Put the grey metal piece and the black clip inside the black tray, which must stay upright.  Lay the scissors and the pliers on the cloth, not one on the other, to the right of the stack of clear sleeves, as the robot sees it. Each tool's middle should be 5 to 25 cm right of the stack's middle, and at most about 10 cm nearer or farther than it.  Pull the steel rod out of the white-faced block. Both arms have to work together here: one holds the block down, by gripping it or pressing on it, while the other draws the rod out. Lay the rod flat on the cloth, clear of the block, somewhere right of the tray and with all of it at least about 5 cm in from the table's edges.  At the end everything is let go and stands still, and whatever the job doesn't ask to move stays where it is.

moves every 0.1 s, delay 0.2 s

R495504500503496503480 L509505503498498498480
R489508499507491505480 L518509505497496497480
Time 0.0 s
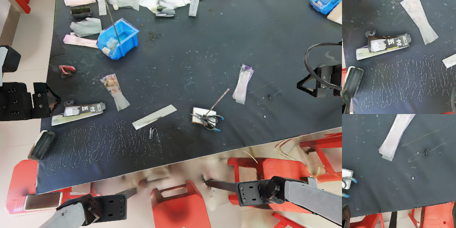C568 R599583305497588547600499507094 L423582287496588547600500509094

R477515498515482511469 L538519510493491493470
R467515499523474515480 L550526514490485491480
R458514502530467519470 L559532518488479489470
R452511507534462521480 L561535519487474488480
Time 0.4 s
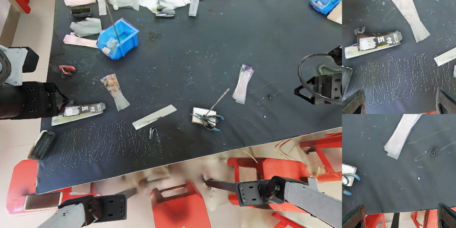C568 R596592302486586549598506517059 L436587290501591542600495508059

R449510510537460523487 L561535519487471488470
R447508509539458524500 L562534520487470488480
R447505507540459524500 L563533521488470488470
R448501504540460523500 L565529522489471487480
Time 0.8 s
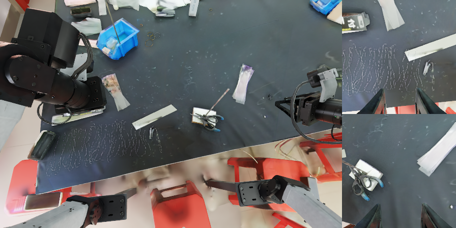C568 R581606301447562558582520554038 L461602295505597523595488529013

R453496503538465520500 L568526523490471486494
R458492502536468518500 L571525523489472485500
R463489502532472516500 L573526522488473485500
R469488501528474515500 L573528521487474485500
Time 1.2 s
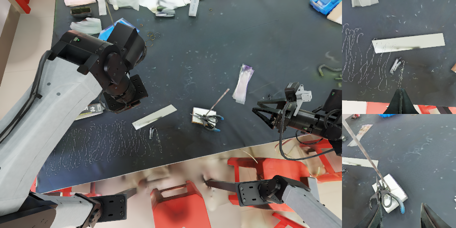C568 R570612301423537552561517578038 L481611301510598514586484548000

R473487501524479513500 L572528519486475485500
R474487500520482511500 L570526518486476486500
R477487500515487508500 L568525517486478486500
R480486501511492505500 L566525515486479487500
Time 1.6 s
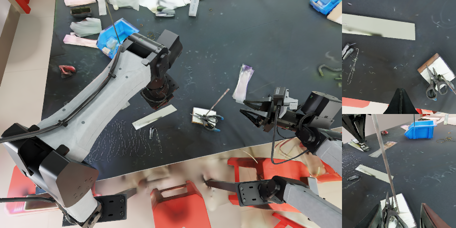C568 R562614302411518541543507590038 L504622308521598504571481567000

R487486501508495503500 L561528512486481488500
R492489499505497502500 L557531510485481489500
R497494500502498502500 L543530504488486492500
R498497499 L531527501491490495500
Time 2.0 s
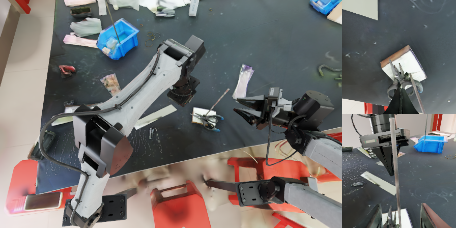C568 R558611303408511537537499593038 L527634315534594498555482581000

R498499498 L517520498494493497500
R498499497 L511514499496495498500
R498500497 L506509500498497499500
R498500497 L502509497497498501500
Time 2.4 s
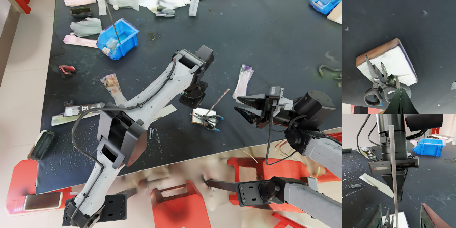C568 R558611303408510537537498593038 L534639315538593497550482585000

R498500497 L499510496496499502500
R499500498 L498510495495499502500
L498510495496499502500
L498508495496499502500
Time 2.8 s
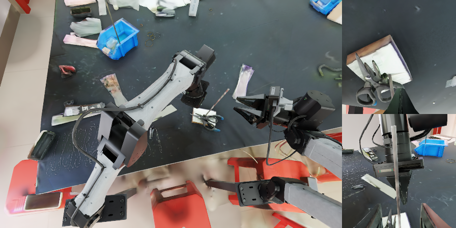C568 R557611302407510536536499593038 L534640316538592498549482585000

L498506495497499502500
L498505496497499501500
L499503497
L499502497
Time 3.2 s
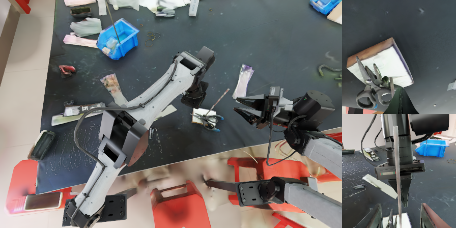C568 R557611302407510536536500593038 L534641315538593497548483586000

L498502498
L498502498
L499501499
hold
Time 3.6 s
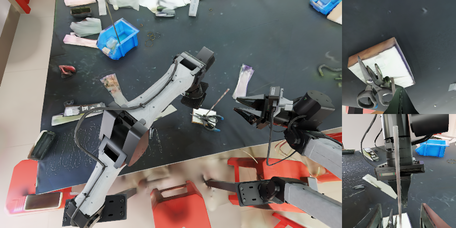C568 R557611302407510536536500593038 L534641315537593496548485586000

hold
hold
R491501503 L505508499
R482502505 L510517497
R474503509 L513524496
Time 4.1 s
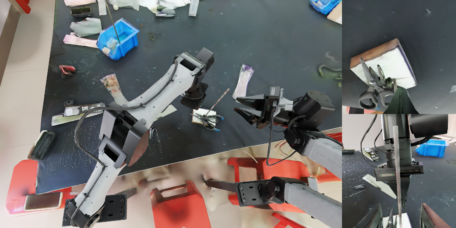C568 R556611302407510535535499594038 L534642314537593495548485587000

R473503514501504499500 L515526497
R478500516502506500500 L512526501502500500500
R484498517502507500500 L507525503501500501500
R491496516502507500500 L500528501499499504500
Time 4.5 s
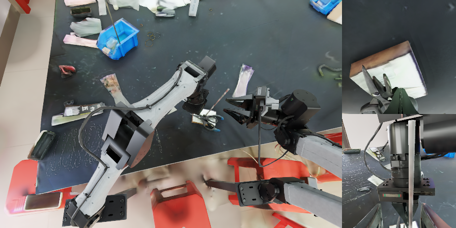C568 R546613302405511530531501595038 L537650311536593492549488586000

R493496515502506500500 L494532498498499506500
R495495513503505500500 L490537496496499508500
R496494512503505500500 L486546493494499510500
R498492511503504501500 L484550492493499511500
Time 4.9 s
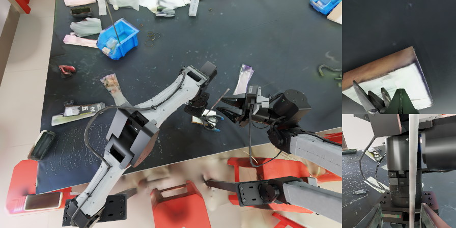C568 R543615304406512533533502594038 L538653310535593492549489586000

R500491510504504501500 L484553491493499512500
R501492510503503501500 L484553492493499512500
R500492509503503500500 L484552492493499512500
R500493508503503500500 L484552492493499512500
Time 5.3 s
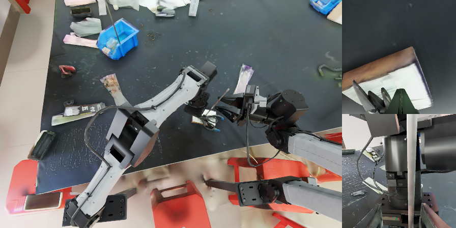C568 R543614305407511534534501594038 L538653310535593491549489586000

R500493507503502500500 L484552492494499511500
R500494505 L484552492494499511500
R500496503 L484552492494499511500
R500498502 L483553492494499512500
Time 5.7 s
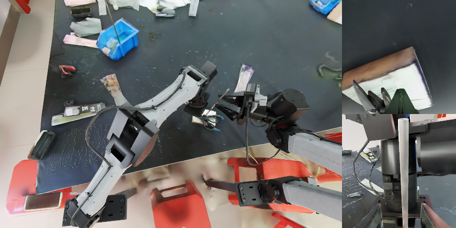C568 R543613307407511536536499593038 L538653310536593491549490587000

L483553492494499512500
L483552492494499512500
L483552493494499512500
R500500500500500500462 L483553493494499512500
R500500500500500500462 L483552493494499512500
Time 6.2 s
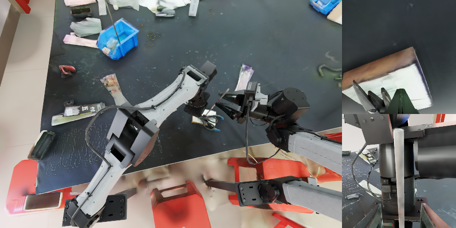C568 R543613307407511536536499593038 L538653310536593491549490587000

R500500500500500500484 L483552493494499512500
L483552493494499512500
L483552493494499512500
L484553492494499512500
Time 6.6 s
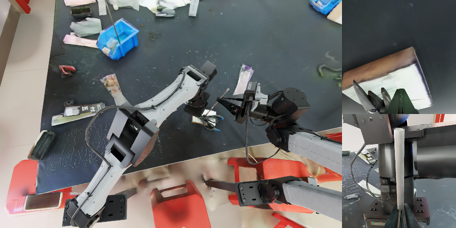C568 R543612307408511537537500593004 L538653310536593491549490587000

L484553492494499512500
L483552493494499512500
L483552493494499512500
L483552493494499512500
L483552492494499512500
L483552493494499512500
L483552493494499512500
L483552493494499512500
R500494500502500501496 L484552492494499512500
R499488501505499501496 L484553492494499512500
R499481501507499502496 L483552493494499512500
R499474502510499502496 L483553493494499512500
R499461501509499502496 L483552493494499512500
R500448500508499502496 L483552493494499512500
R502434498506499501496 L483552493494499512500
R503431495502500501496 L483553493495499512500
R506464495490501497496 L484552492494499512500
R508495499482503493496 L483553492494499512500
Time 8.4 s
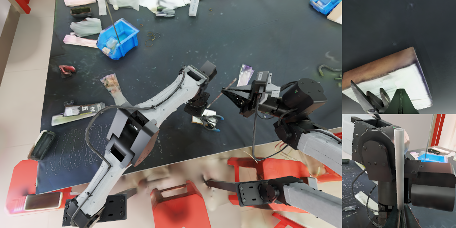C568 R542589307407504536536488593004 L538653310536593491549490587000

R510517504477506488496 L486542495496499510500
R513524506477509484496 L490531496497499507500
R517533511476512479496 L494516499499500504500
R521543515473515475496 L499501501500500501500
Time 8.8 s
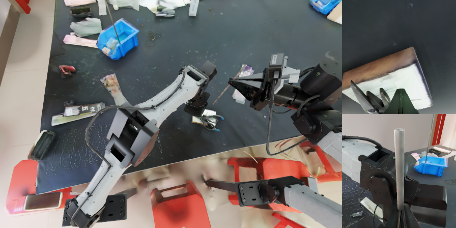C568 R544587309409518538538500592004 L538653310536593491549490587000

R526557518468517469496 L496488501
R530565518465519465496 L493474502
R532567516464519462496 L486459504
R534566512464519460496 L481448504
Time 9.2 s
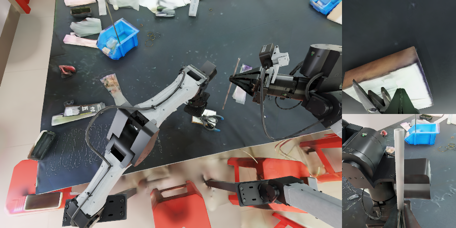C568 R548596317421545542552512585004 L537651310535593490549491587000

R534563508464518461496 L468456499503507503500
R535559505466517462496 L458462494504514505500
R536553503467517464496 L446473485508526507520
R535548500469517466496 L439478478512536508520
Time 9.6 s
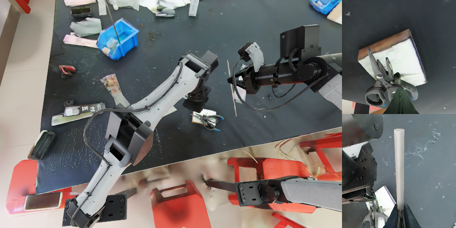C568 R554612325449580532569516570004 L532642310533594488553493585000

R533542498470516468496 L433484474515544508533
R532539495471515470496 L434487478519549507519
R529536493472514471496 L435490483521551506509
R528535490473513472496 L435493485521552507500
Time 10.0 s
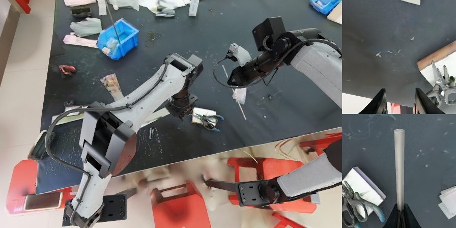C568 R561627333480597512584511553004 L510641297517597481583496555038

R526542491476511476496 L439497489521551506500
R525550491479509479496 L442501492521549506500
R521552491484506485496 L457505499518540505500
R516550493489503490496 L471506507516531503500
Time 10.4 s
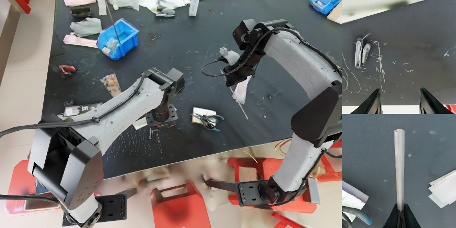C568 R565641335498600494590504543004 L490643287503599487599498512038

R512539494494501493496 L486506515514520501500
R511533495496501495496 L492506515512512500500
R510527494496500495496 L496499515510506499500
R509523494495500496496 L497493515509503499500
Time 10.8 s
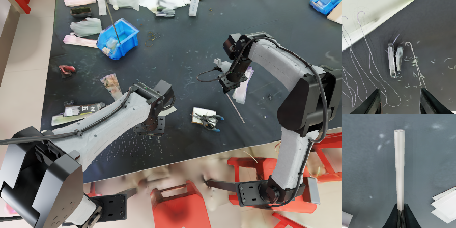C568 R566651336502600491591502542004 L485648286499600492600500492038

R509519492495500496496 L498490514508502499500
R510517490494500496496 L497490512507501499500
R510514488494500496496 L496490511507501499500
R511512486493500495496 L496490510507500499500
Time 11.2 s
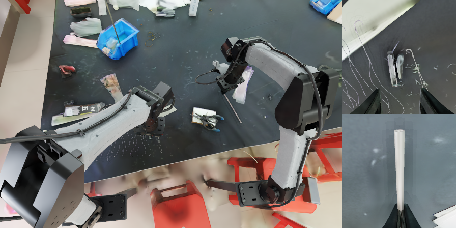C568 R565655338502600493591502542004 L486649287500600495599500490038

R511511485493500495496 L497490508506500500500
R511511485493500495496 L498493505504500500500
R511511485493500495496 L499498502
R511510485493500495496
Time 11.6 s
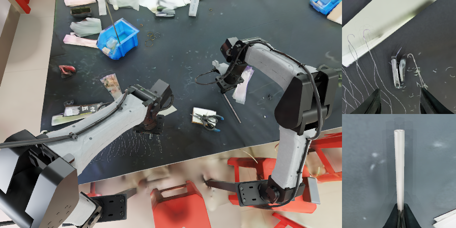C568 R565655338502600493591501542004 L485647289501600500599499490038

R510508487493500496496
R507505489495500497496
R504502492496500498496
R503499495
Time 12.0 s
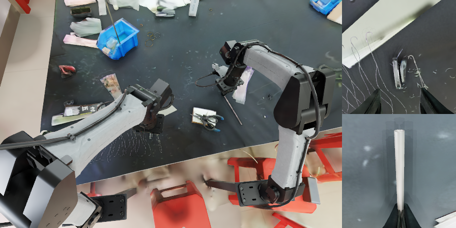C568 R567658335505599488591500542004 L485647290500600501599500489038

R501498498
hold
R500498502
R500499502
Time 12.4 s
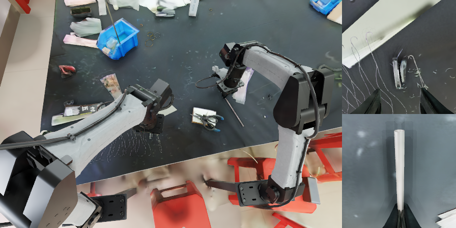C568 R568658334506599486591500542004 L485647290500600501599500489038

R500499503
R499499503
R499499503
R499499503
R500499502
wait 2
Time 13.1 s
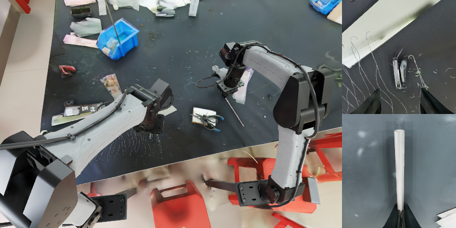C568 R568658334506599486591500542004 L485647290500600501599500489038

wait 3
R499500500500500501518
R499500500500500501518
R499489502500500500514
R498477503
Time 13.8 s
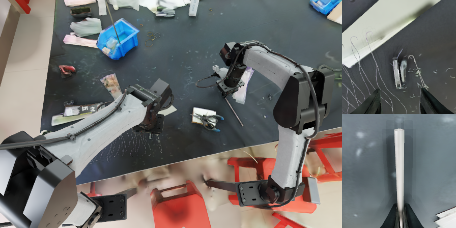C568 R568658334506599486591500542020 L485647290500600501599500489038

R501463505
R504455502
R517463497499510499500
R530474493498519499500
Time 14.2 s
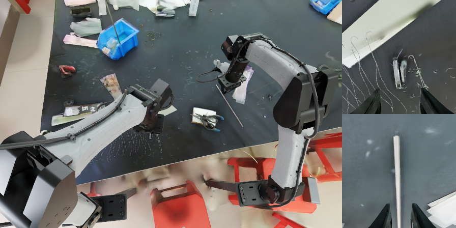C568 R567648338505599491591499541021 L485647290500600501599500489038

R551487490498533499517
R564487492502542499517
R570486494506548499509
R569483501510549499500
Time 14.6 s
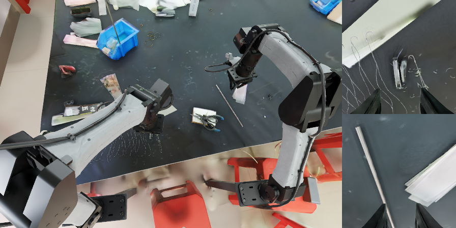C568 R581645337504599485599498517037 L485647290500600501599500489038

R566483505513549499500
R565486507513549499500
R563491506512548499500
R560495507511546498500
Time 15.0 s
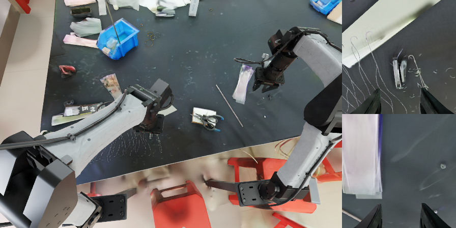C568 R609644336501600490592496460037 L485647290500600500599500489038

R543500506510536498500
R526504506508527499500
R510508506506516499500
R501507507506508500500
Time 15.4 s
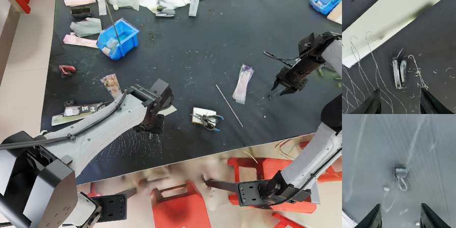C568 R626646336500600495571496429037 L485647290500600500599500489038

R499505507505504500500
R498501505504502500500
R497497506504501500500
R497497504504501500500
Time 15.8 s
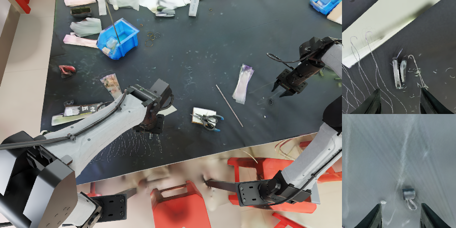C568 R626648337500600497568498426037 L485647290500600500599500489038

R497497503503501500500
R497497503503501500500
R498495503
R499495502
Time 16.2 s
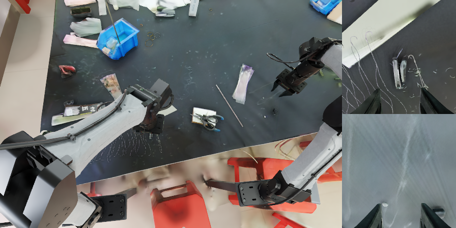C568 R626649337500600498567498426037 L485647290500600500599500489038

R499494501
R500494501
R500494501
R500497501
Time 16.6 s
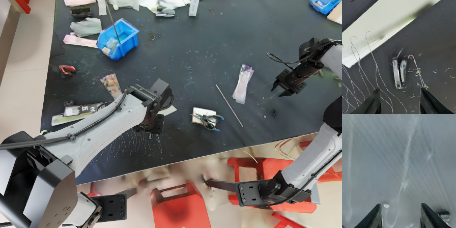C568 R626648337500600500566500425037 L485647290500600500599500489038

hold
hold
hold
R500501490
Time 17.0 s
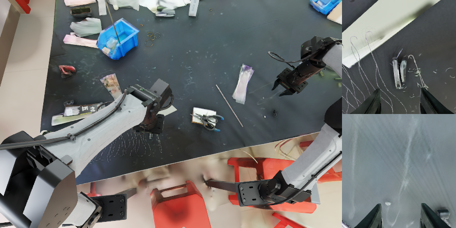C568 R626647338500600500566500425037 L485647290500600500599500489038

R501501481
R502501464499499500500
R504498457
R507498460502498499500
R509498469503497499500
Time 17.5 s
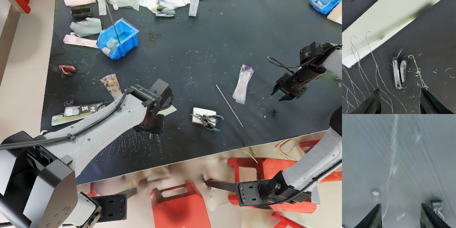C568 R624648325499600498566499425037 L485647290500600500599500489038

R507501483503497499500
R505503488502496499500
R504504494501497499500
R504503497
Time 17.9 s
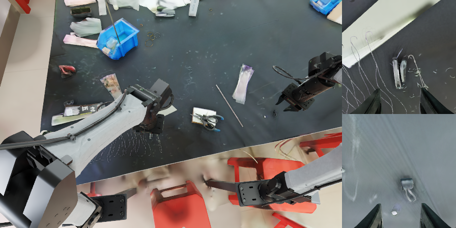C568 R625647318500600500567500426037 L485647290500600500599500489038

R504501500
R504501500
R503501499
R503501499
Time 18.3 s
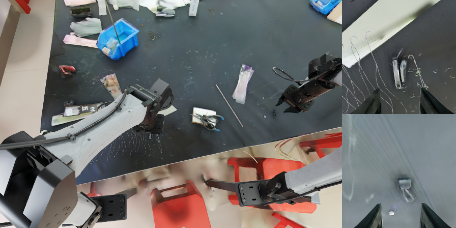C568 R625647318500600501568501426037 L485647290500600500599500489038

R502501499
hold
hold
hold
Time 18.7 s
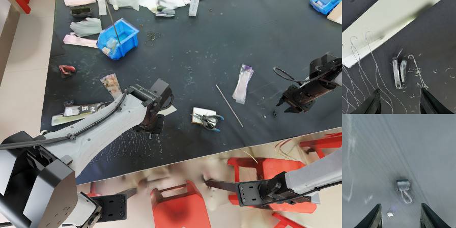C568 R626647318500600501568501427037 L485647290500600500599500489038

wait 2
R500511498499502500500 L500510499
R501521498499504500500 L500520498
R501527498499504500500 L500526498
R502528501500504500500 L502528501
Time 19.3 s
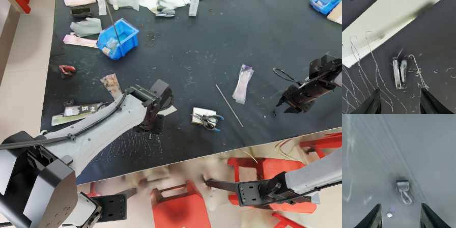C568 R626650316500600500568500427037 L484649288500600499599500489038

R502525503500503500500 L504524505
R502524503 L505520506
R502520503 L505515506
R501517502 L504512505
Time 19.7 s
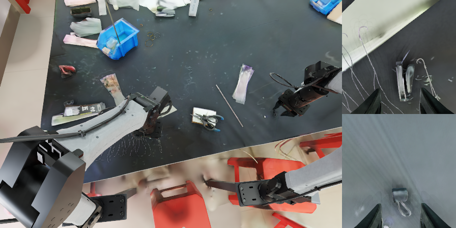C568 R626654316500600501567501426037 L484655288500600499599500489038

R501514501 L503509504
R500512500498502500500 L503507503
R499511499498502501500 L502506502
R499511498497502501500 L502506501
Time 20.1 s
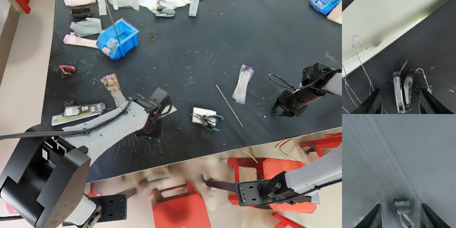C568 R626656317501600503567502426037 L484657289501600501599500489038

R499511497497502501500 L502506501
R499510498497502501500 L501505500
R499509498497502501500 L501503500
R500505499 L501502500
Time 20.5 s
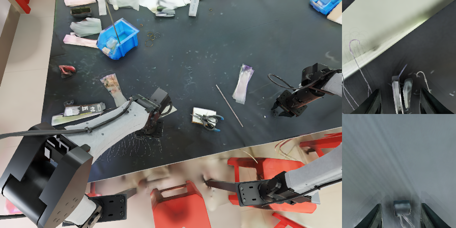C568 R626657317500600502567501425037 L484658289500600500599500489038

L501502500
L501502500
L501502500
R500500500500500500462 L501502500499500500462
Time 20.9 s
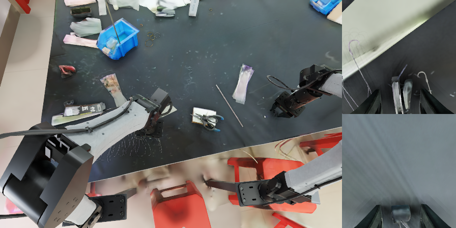C568 R626659317500600500566500425037 L484658289500600500599500489038

R500500500500500500462 L501502500499500500462
R499500501500500500483 L501502500499500500485
R499500501500500500486 L501502500499500500487
R499500501500500500486 L501502500499500500487
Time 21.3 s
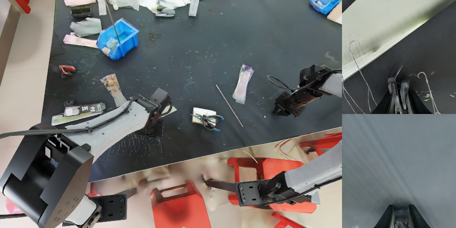C568 R626659317500600500565500424014 L484658289500600501599500489014

R499500501500500500486 L501502500499500500487
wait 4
R500489500 L500491500
R500478500 L500481500
R497460499 L497463499
R493446498 L494447500
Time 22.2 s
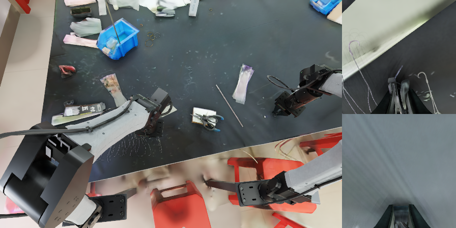C568 R627657317500600499565499424014 L484657288500600499599500489014

R478444492501496500490 L479445497
R462446487502493500490 L465447493502502499490
R439459479501489500490 L442462486501503500490
R425471474500487500490 L428476480500505501490
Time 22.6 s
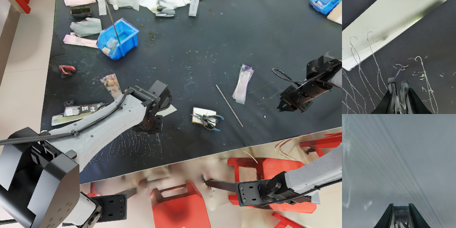C568 R623646317500600500567500426014 L481646290501600500600499491014

R418481468498486501490 L418486475499507502490
R418484468498487501490 L417488477500509501490
R421484470500490500490 L419487480502512500490
R421484471501491500490 L420487481502513500490
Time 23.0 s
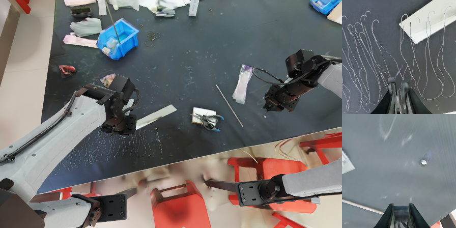C568 R596639312500600499580499440014 L455641285501600498600499494014

R422485471501492501490 L422488481502514501490
R424487471500493501490 L423489480501515501490
R425487472500493501490 L424489480501516501490
R423487476501492501490 L423489480501516501490
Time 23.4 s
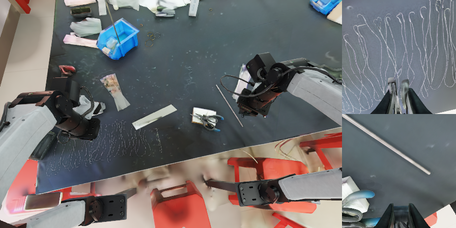C568 R565637303501600499589499455014 L424639279502600499600498492014

R421491478501491501490 L423487484502516501490
R422496477500490501490 L421487487502516502490
R424500476499489500490 L426492488502516502490
R425501476499488500490 L431496488501515502490
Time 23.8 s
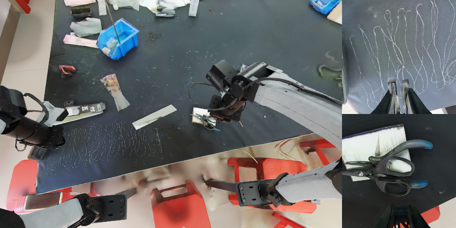C568 R540635297500600500595500468014 L400638274502600499599498488014

R426505477499488500490 L450504491501513502490
R427507476499488500490 L464509495501512502490
R441517480499491500490 L481508500502510502490
R454526483499492500490 L488507503502507503490
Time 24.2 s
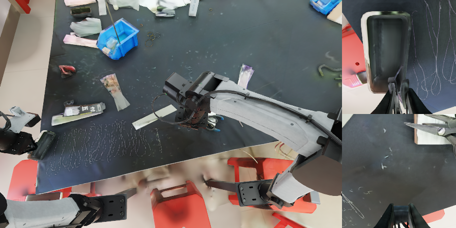C568 R513639291500600500599500484014 L382642269503600498598497480014

R475533488499496500490 L492501504503504504490
R483534495 L495498503502503503490
R489527499 L498497500501502502490
R494523500 L499496500
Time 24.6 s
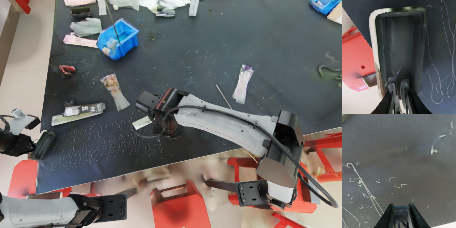C568 R502650286502600499600498491014 L380644270502600499597498476014

R496518500 L499496499
R497514499 L499496499
R498510499 L499496499
R499507498 L500497500
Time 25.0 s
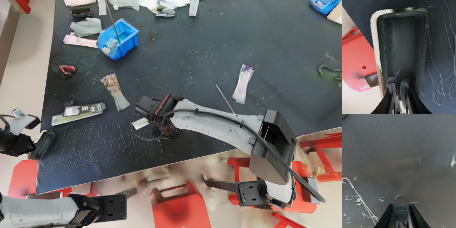C568 R500656287501600500600499490014 L379644270501600499597499475014

R500505497 L499497500
R501503497 L500497500
R502502496 L500497500
R502502496 L500497500
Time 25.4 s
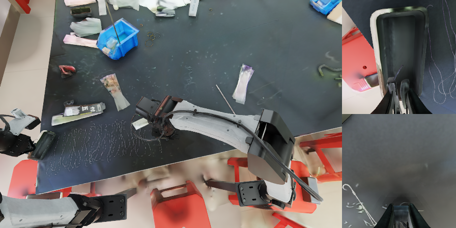C568 R500658287500600500600500490014 L379644270501600499597499474014

R502502496 L500497500
R502501497 L500498500
R500499498
R499498498
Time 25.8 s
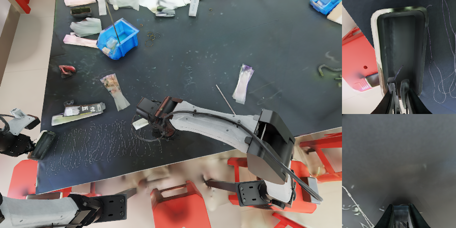C568 R500659287501600500600499490014 L379643270500600500597500474014

R500498499
R499498499
R500498499
R500498499
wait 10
R500499500500500500514
R500499500500500500506
R500488500 L500510499
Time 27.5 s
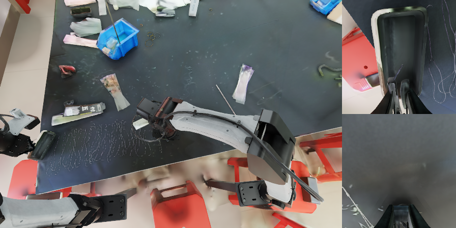C568 R500659286500600499600500490019 L379643270500600500597500474014

R500477501 L501521498501499500490
R502462502 L501528498
R501447504 L498529500
R514446508503497502500 L495523504
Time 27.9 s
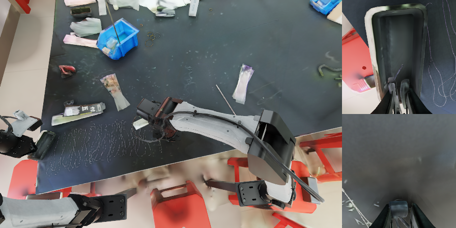C568 R501654285502600498600498490020 L381649269501600499597499475014

R530452511505494501500 L495521505
R551467514506491499519 L497518504
R565480519508489498519 L498516502
R571487525510486498530 L499513502
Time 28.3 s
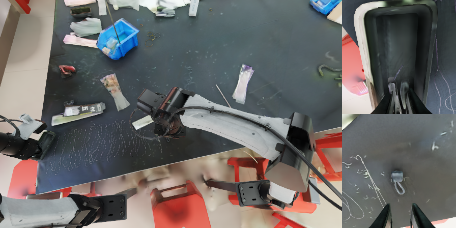C568 R506641285498600501600502495028 L380653269499600501597501475014

R568487530512484500520 L500511501
R563487533514482502531 L501510500499500497490
R561489533514482502521 L502509500498500497490
R547499530513484501514 L503509499498500497490
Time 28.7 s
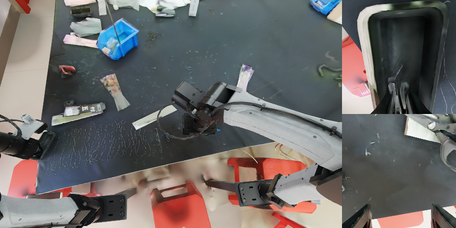C568 R534636289499600506600501507072 L379654270498600502597502475014

R533507527511485500500 L502507500
R515512523509488500500 L501503501
R504513520507492500500
R499506518507495501500
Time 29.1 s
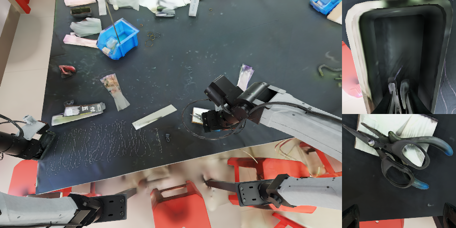C568 R546638292498599511598500518081 L380656269500600500597500475014

R498502517506498501500
R500501515505500501500
R501500514504500500500
R501501512504501500500
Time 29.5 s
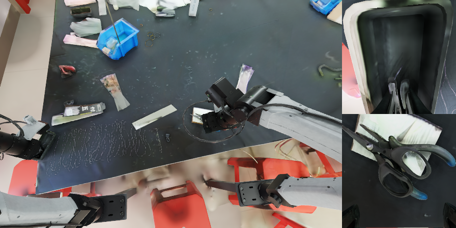C568 R546640294496599513597501522081 L380656269500600500597500475014

R501500511504501500500
R501500510503501500500
R501501507
R501501504
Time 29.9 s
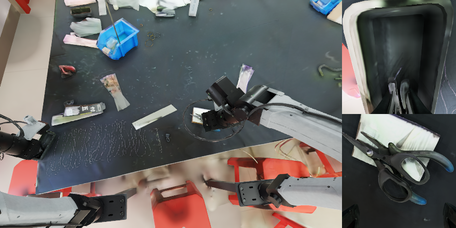C568 R546640296495599516598501522081 L380656269500600500597499475014

R500501502
R499502500
hold
hold
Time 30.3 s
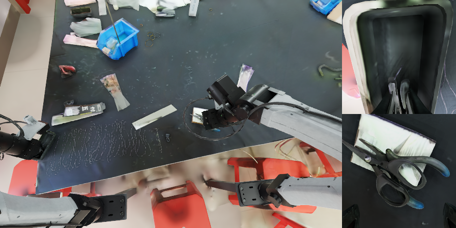C568 R546640297496598517598501522081 L380656269501600500597499475014

hold
hold
hold
hold
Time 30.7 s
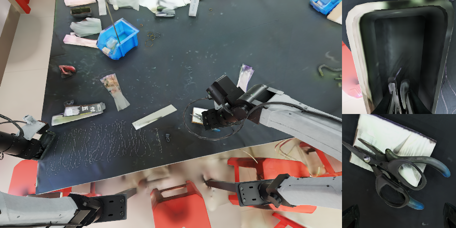C568 R546640297496599517598500522081 L379656270500600500597500475015

L500500500500500500514
L500500500500500500506
R499508501500499500500 L500489500
R499518501 L500478499
R499524502 L503464499
R500527501 L508453498
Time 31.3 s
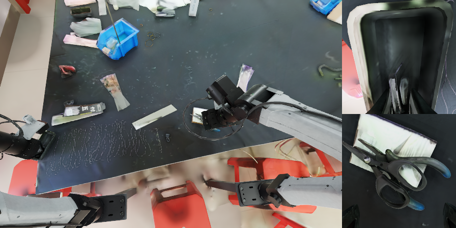C568 R546641298496598517598501522081 L379654270500600500597500475020

R499521503 L523455498
R498516504 L537461499500498499500
R499512504 L562478501499498498518
R500511503 L578490501498496497518
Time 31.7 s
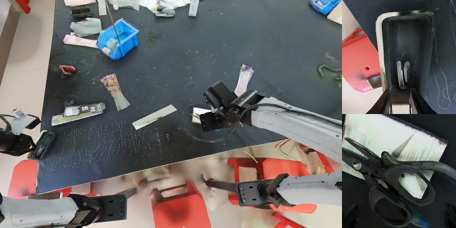C568 R546649297497599516598500522081 L381642272498600502597502475020

R501509502 L590499500497495496510
R502508501 L589500502498492498500
R502506500 L585500503499490499500
R502505499 L583500503499488499500
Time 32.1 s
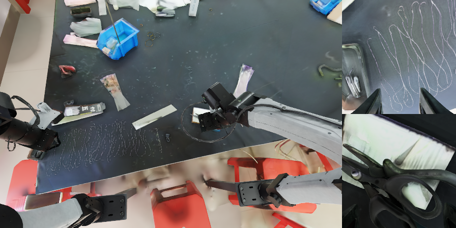C568 R545651299496598517598500522081 L408640276500600501596500471037

R503504498 L581500503499487499500
R503504498 L581501503499486500500
R503504498 L580501502499485500500
R503503498 L579501503499485500500
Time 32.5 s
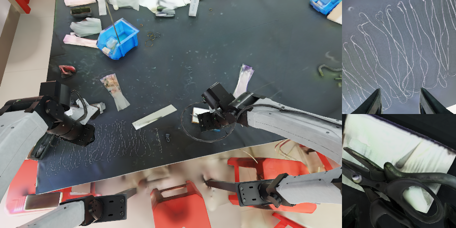C568 R545651299495598517597501522081 L441639280501600500596499472037

R503503498 L577501507500484500500
R502502499 L577499512501485501500
L577498513501485501500
L577498514502486501500
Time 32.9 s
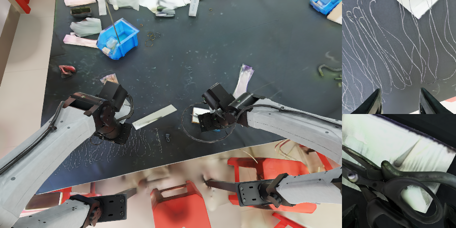C568 R546652298496599517597500522081 L469640281501600499597499477037

L572502513501487501500
L567505511501488501500
L547511508500490502500
L531515505500491502500
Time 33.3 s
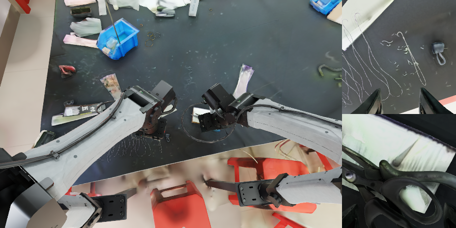C568 R546652298496598517597500523081 L496641285503600500598497482037

L511516503500493502500
L503515503501495502500
L500509504502497501500
L498506502
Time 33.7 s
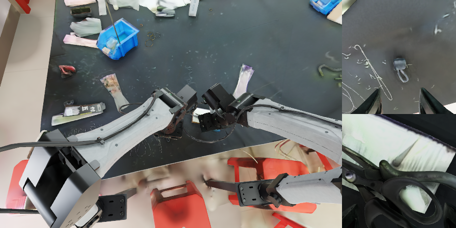C568 R546652298496599517597500523081 L502646285502600498599498488037

L496505501
L495505499
L495505499
L494505499
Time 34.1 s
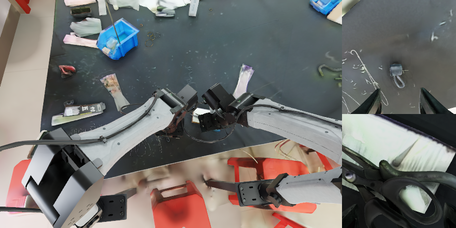C568 R546652298496599517597500523081 L503646286503600499599497490037

L494505499
L495504499
L497502500
L498500501
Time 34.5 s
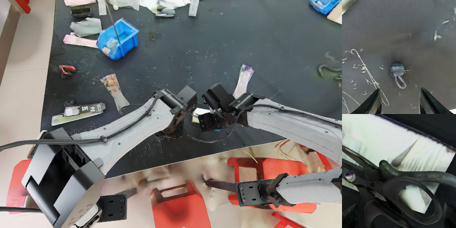C568 R546652298496599517597500523081 L502647286502600499599498490037

hold
hold
hold
hold
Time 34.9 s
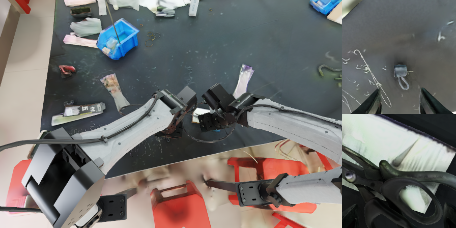C568 R546652298496599517597500523081 L501647286501600500599499490037

R500500500500500500460
R500500500500500500460
R500500500500500500460
R500500500500500500460
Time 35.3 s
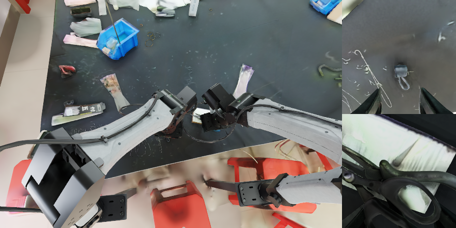C568 R546652298496599517597500523062 L501647286501600500599499490037

R500500500500500500460
R500499500500500500460
R500488500 L500509500500505500500
R500477500 L501517500500510500500
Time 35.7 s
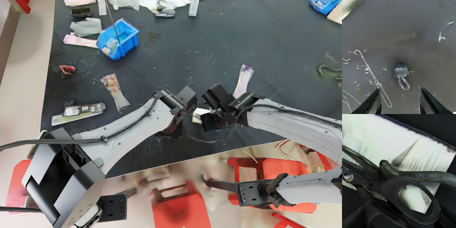C568 R546652298496599517597500523062 L501647286501600500599499490037

R503460502 L501524500500509500500
R505444506 L503526502501507500500
R517446515502503501490 L504520503501504499500
R529455520502506501490 L505515505502503498500
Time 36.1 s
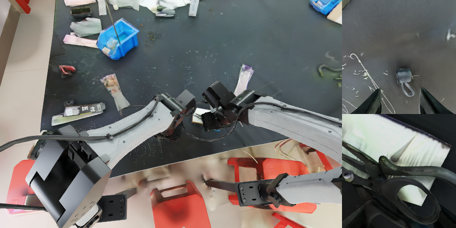C568 R546646299497599515598500522062 L500653285499600498599501484038

R548475529500510499490 L504510505502502498500
R560488535499512498490 L504508504502502498500
R564493544501512499490 L503505503
R564497549501512500490 L503503502
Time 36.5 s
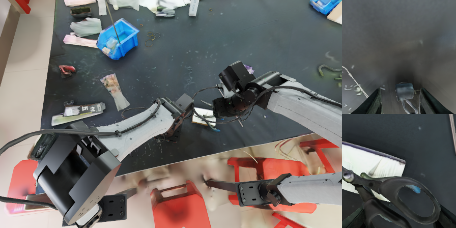C568 R563637311499599517600500506062 L501657285500600499599500483038

R562499551502511500490 L502501502
R561498554503511500490 L502501502
R560497555504510500490 L501501501
R559496557504511500490 L501501501
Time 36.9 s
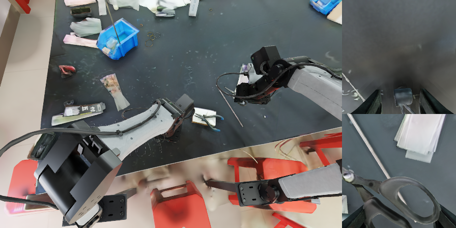C568 R584639324503599516599498490062 L501658286500600499599500483038

R560497555503511500490
R561497553502512500490 L501501501
R558498547501511501490
R555498543500511501490
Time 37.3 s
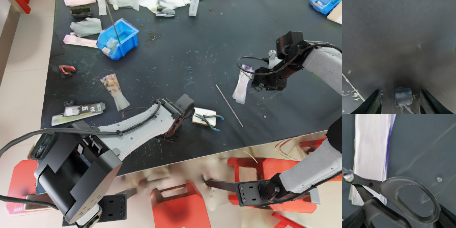C568 R609640345507598519596499472062 L501658286500600499598500482038

R547499535499510501490
R541500531499509501490
R534509524498509501490
R531517520498509501490
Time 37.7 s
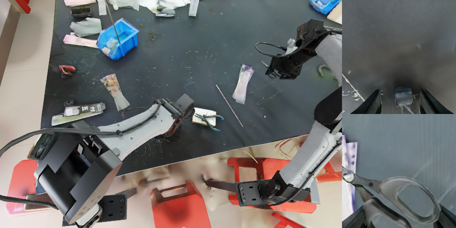C568 R625641359509598520592499461062 L501658286500600499598500482038

R521529512497507501490
R513535506497505501490
R505531501498503501490
R501524504
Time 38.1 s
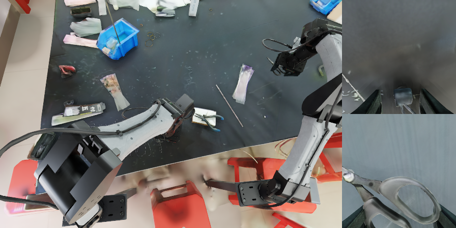C568 R634649364510598517589499455062 L501658286500600499598500482038

R500517505
R501512506
R501507507
R501506505
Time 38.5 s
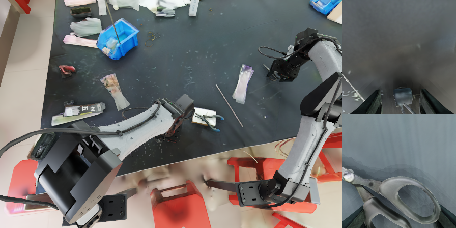C568 R635656363509598516589499455062 L501658286500600499598500482038

R501503505
R500502503
R500500503
R500500502
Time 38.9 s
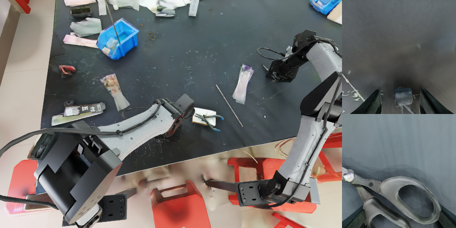C568 R635658364510598517589499455062 L501658286500600499598500482038

hold
hold
hold
hold
hold
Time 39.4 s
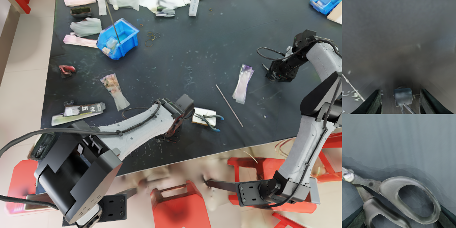C568 R635658365510598518589500454062 L501658286500600499598500482038

hold
L500501500500500500463
L500501500500500500462
L500501499499500500484
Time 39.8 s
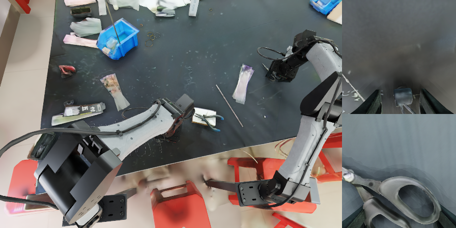C568 R635658365510598518588500453062 L501658286500600500598500482016

L500501498499500500487
L500501499499500500487
L500501498499500500487
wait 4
R500500500500500500516
R500500500500500500516
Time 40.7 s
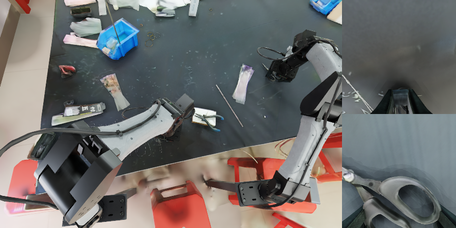C568 R635658365510598518588500453062 L501658286500600500598500482014

R499490498499500500514 L500491499
R498479496 L500480498
R495464492 L497463499
R493451489 L495445500
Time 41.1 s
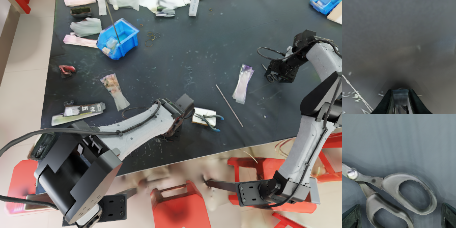C568 R635657364509598516588499453076 L501657286499600499598501482014

R484449482502493500500 L482441500
R476446477504486500500 L468442498
R465454472506478500511 L442457495
R460465475508473500511 L425472493500500500490
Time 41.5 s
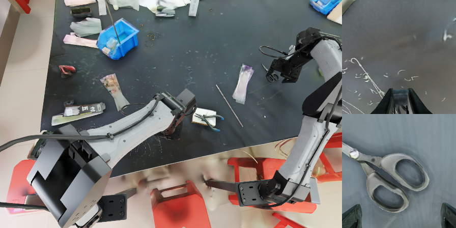C568 R631649356508599513591499458078 L496645287501600501598499481014

R454478473509468501507 L414483489
R450483473509464501500 L415485491499504500490
R445483468510460501500 L418484493501506499490
R441479467512457501500 L420484494502507499490
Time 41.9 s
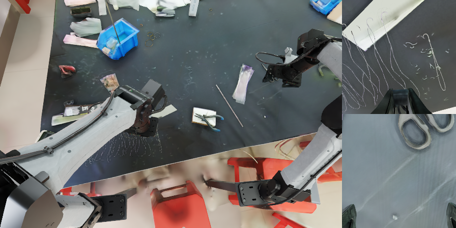C568 R616645342501599515599502486087 L469642285499600498599500485014

R436478463513454502500 L420484492502508499490
R434478460513452503500 L420485492502509499490
R432481457512451503500 L420486492502510500490
R431483454511450504500 L421486491501510500490
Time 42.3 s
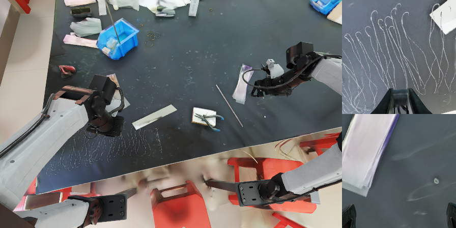C568 R598643328492598519597504523087 L445640285500600499599500486014

R430485452510450504500 L423486491501511500490
R430486450509451504500 L422485493502511500490
R434490452508454504500 L421485497502511500490
R437494454507458504500 L420486498502510500490
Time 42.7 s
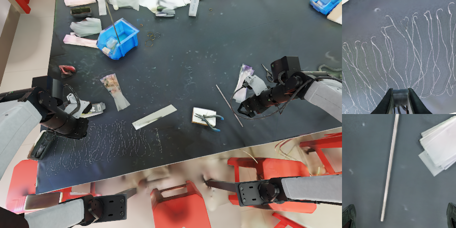C568 R577640311480596518574503567087 L417639282501600499599499485014

R453501468505468504500 L426490497502510500490
R465506480504477504500 L431494497502509500490
R479507493503487504500 L451501497501508500490
R485507499503493503500 L466506499501507500490
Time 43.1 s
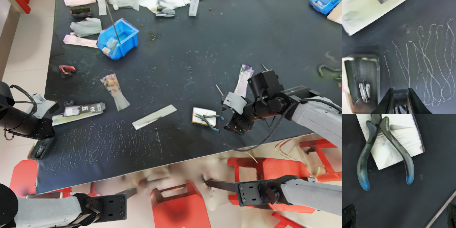C568 R560642298472595512545501589087 L391639281500600499598500481014

R489504501502495503500 L483506501502506500490
R491502500501496503500 L489504503503504501490
R494500500501497503500 L492498504504502502490
R495499499500497502500 L495496503503500501490
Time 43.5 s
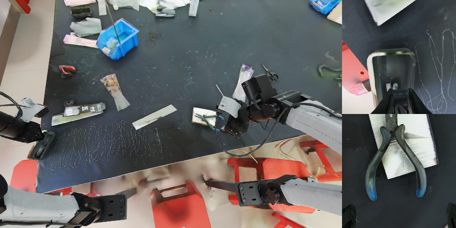C568 R558644298471595514541500591087 L384644281502600498597498476014

R495499498500497502500 L498496500
R495499497500498502500 L499495499
R496499498 L499495499
R497499498 L499495499
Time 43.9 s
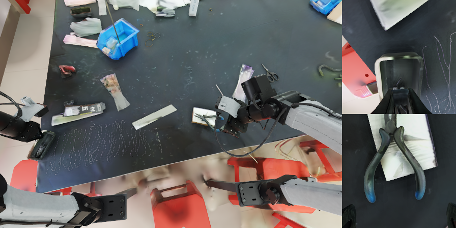C568 R558644298470594514540499591087 L383645282500600500597500475014

R498499499 L500495499
L500495499
L501495500
L501495501
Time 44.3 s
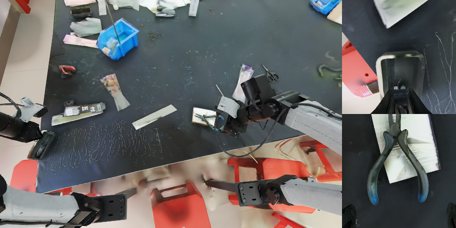C568 R557644298469594513540500592087 L382645281500600500597500475014

L501496501
L500495502
L499495502
L498496502
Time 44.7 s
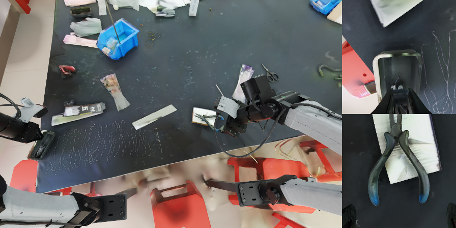C568 R557644297469594513539500592087 L383644281502600499597498476014

L498496502
L499497501
L499497501
L499498501
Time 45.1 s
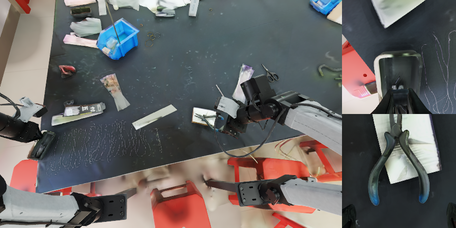C568 R557644297469594513539500592087 L383644281501600500597499476014

hold
hold
hold
R498507500500498500500 L500510500
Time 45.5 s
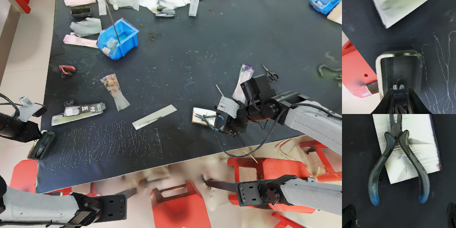C568 R557644297469594513539500592087 L382643281501600501597499476014

R495516500 L500520499500501501490
R493522500 L500528499
R492525502 L501533498
R493522504 L499529499
R494518506 L499527500
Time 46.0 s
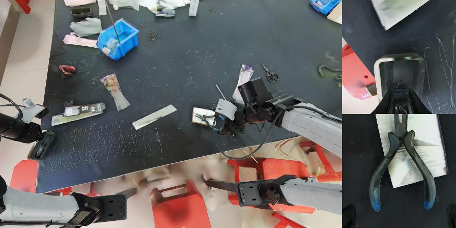C568 R555648296468594513537500593087 L383647281500600502597500475014

R496514506 L500525499
R497513505 L502525497497501498490
R498512503 L503522496497501497490
R499511502 L503519495497501497490
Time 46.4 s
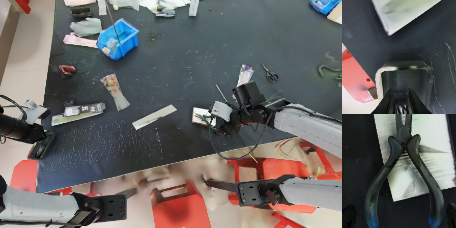C568 R554652298468594514536499593087 L381650282498600504597503475014

R500510501 L504518495497500497490
R501508501 L504517495497500497490
R501508500 L505517494496500497490
R501507500 L505517494496500497490
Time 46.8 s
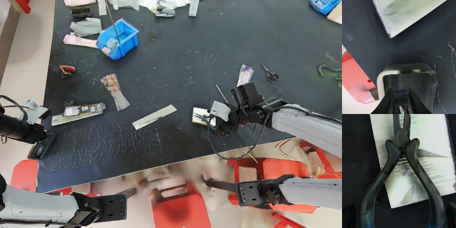C568 R553653298467593514537499593087 L381651282498600504597503474014

R502507499 L505515495497500497490
R502506499 L502509497
R502503500 L500503499
R501502501
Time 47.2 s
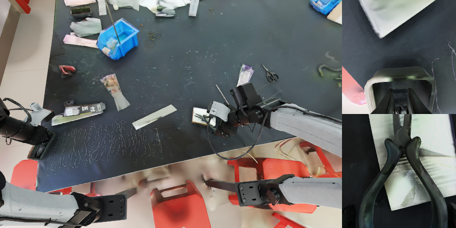C568 R553654298468594513537500593087 L383655281501600501597500474014

hold
hold
hold
hold
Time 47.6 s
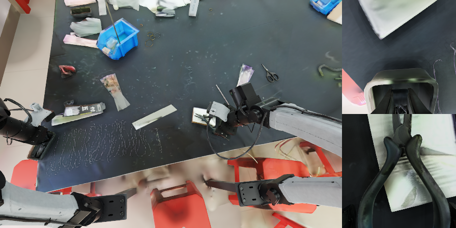C568 R553655298468594512538500593087 L382655281500600501597500474014

hold
R500499500500499500460
R500499500500499500460
R500499500500499500460
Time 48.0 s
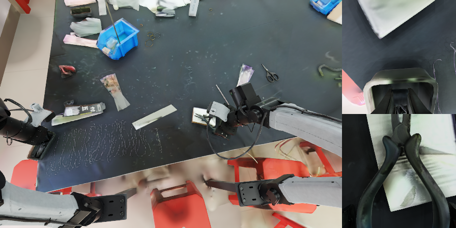C568 R553655298469594513538500593064 L382655281500600501597500474014

R500499500500499500460
R500499500500499500460
R500499500500499500460
L500499500500500500514
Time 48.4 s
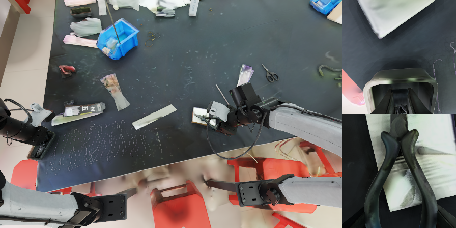C568 R553655298469594513538500593057 L382655281500600501597500474014

L500499500500500500506
R500488500 L500490500
R500477500 L500480500
R503460503 L500464500
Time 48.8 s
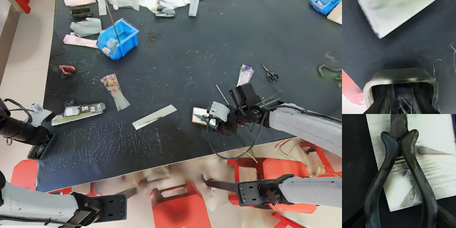C568 R553655298469594512537500593057 L382655281501600501597500474020

R505445506 L498448502
R519448513503501502490 L497444503
R533459516501502501490 L499448500
R553480521498503500490 L502461497500500500540
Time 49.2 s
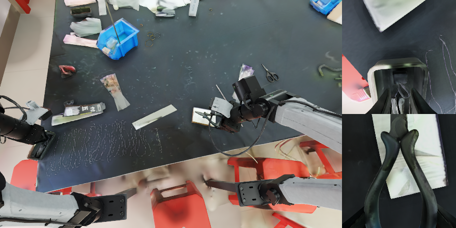C568 R554642301469594513537499593057 L382646282501600501597499474020

R563492526497502499490 L504471496499500499540
R568499532498500500490 L503480497500500500540
R568502535498499500490 L502484499501500501539
R567500536500497501490 L500486501501500502530
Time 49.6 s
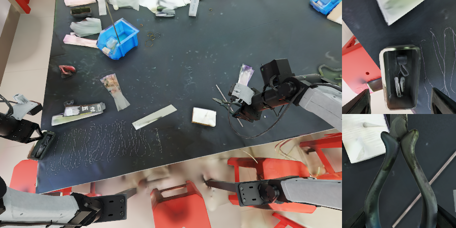C568 R576639311473595514545499589057 L382638281502600499597498475068

R566498537500497502490 L499486502502500502511
R566498536501497502490 L498486503502500503500
R565499535500498502490 L497486503503500503500
R562500532499498502490 L497488503503500503500
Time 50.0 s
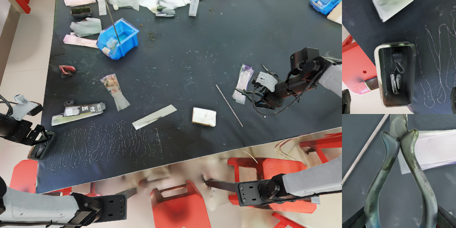C568 R601640325475596515549498587057 L383638280503600498597497475098

R559500531499499502490 L498492502
R550508525498499502490 L499496501
R541517519497500503490
R525528508497499503490
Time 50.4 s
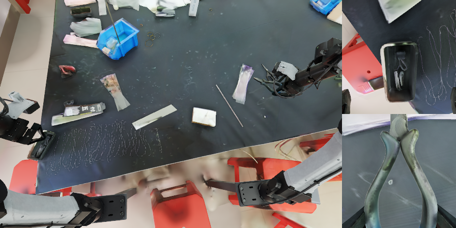C568 R624641338478596518550496586057 L382635281500600501597500475098

R513535502497499504490
R504531499498499503490
R500527500
R499522500
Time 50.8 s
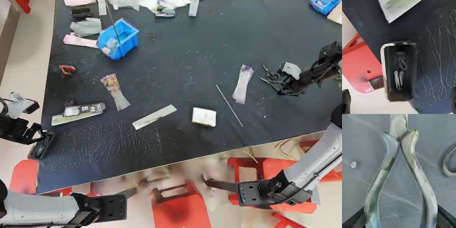C568 R632651341477596515550499587057 L382635281500600501597500475098

R499519500
R499515500
R498513499
R498510498
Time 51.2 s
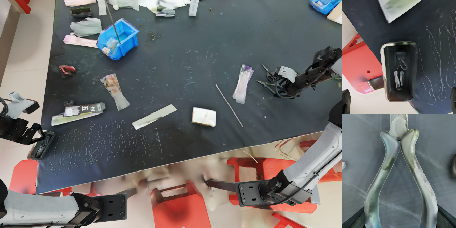C568 R632655341477596515549498587057 L382635281500600501597500475098

R498508498
R498507497
R497507497499500503490
R497506497499500503490
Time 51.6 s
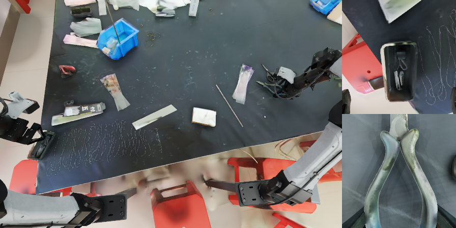C568 R632657341477596515549498587057 L382635281500600501597500475098

R498503498
hold
hold
hold
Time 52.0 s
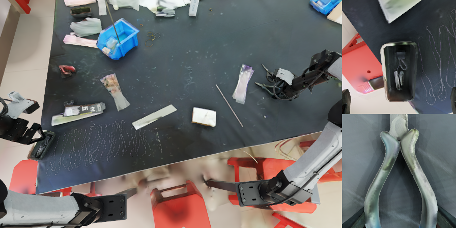C568 R631658341475596515549500587057 L382635281500600501597500475098

hold
hold
R500499500500500500519
R500499500500500500519
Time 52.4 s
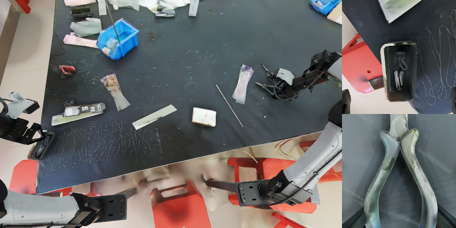C568 R631658341474596515550500587058 L382635281500600501597500475098

R503490498500500500517
R505481497
R510465494
R513450494
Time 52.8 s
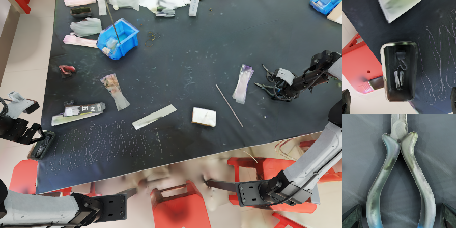C568 R631658340473595514549501587075 L382635281500600501597500475098

R512447494
R509450491
R504459490499499499523
R501465491499499499523
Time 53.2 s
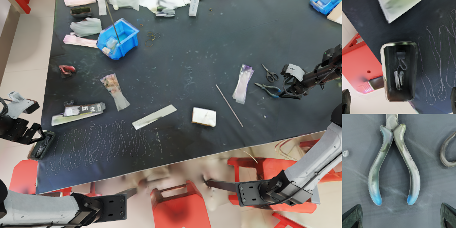C568 R636648340474595515550500587075 L382635281500600501597500475098

R500472494500500499512
R500478495
R501481496
R501481498502500498500
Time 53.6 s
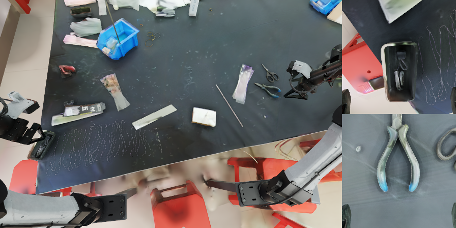C568 R636643338473595513550502587097 L382635281500600501597500475098

R502481499502500497500
R502483500503500497500
R502487501502500498500
R502494500
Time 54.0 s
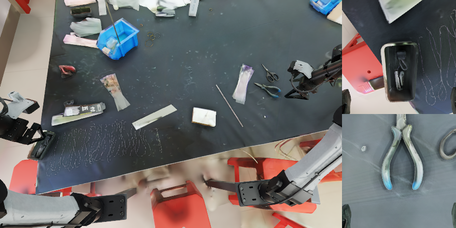C568 R636639338473595514550501587097 L382635281500600501597500475098

hold
R501505498
R501506499
R501506499
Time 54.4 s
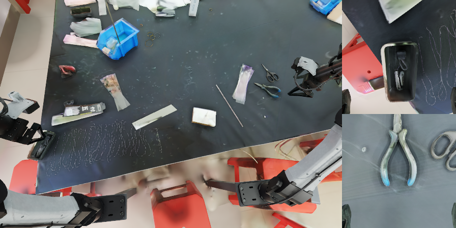C568 R636637338474595516550499587097 L382635281500600501597500475098

R501505499
R501505499
R500505499
R500505499
R500505499
R500505500
R499504500
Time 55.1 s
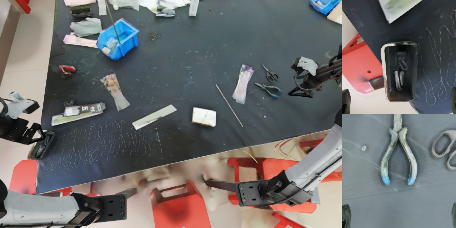C568 R637638338475596515550500587097 L382635281500600501597500475098

R499504500
R499504500
R500504500
R500504500
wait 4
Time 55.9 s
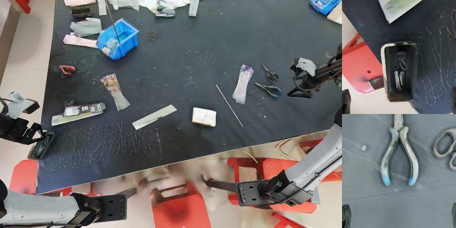C568 R636639338474596514550500587097 L382635281500600501597500475098

hold
hold
hold
hold
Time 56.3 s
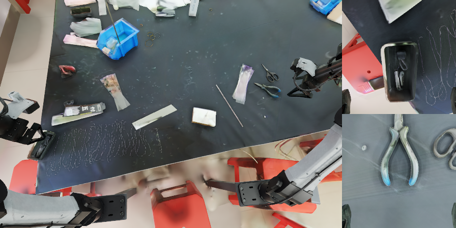C568 R636639338474596514550500587097 L382635281500600501597500475098

hold
hold
hold
hold
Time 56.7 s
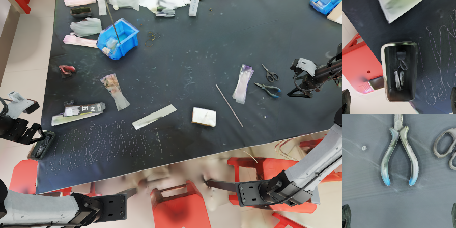C568 R636639338474596514550501587097 L382635281500600501597500475098

hold
hold
hold
hold
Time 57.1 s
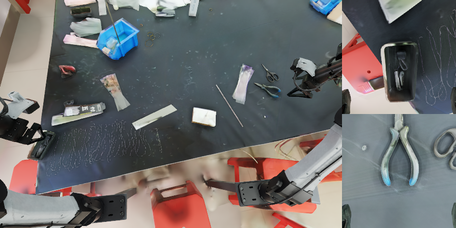C568 R636639338474596514550501587097 L382635281500600501597500475098

done
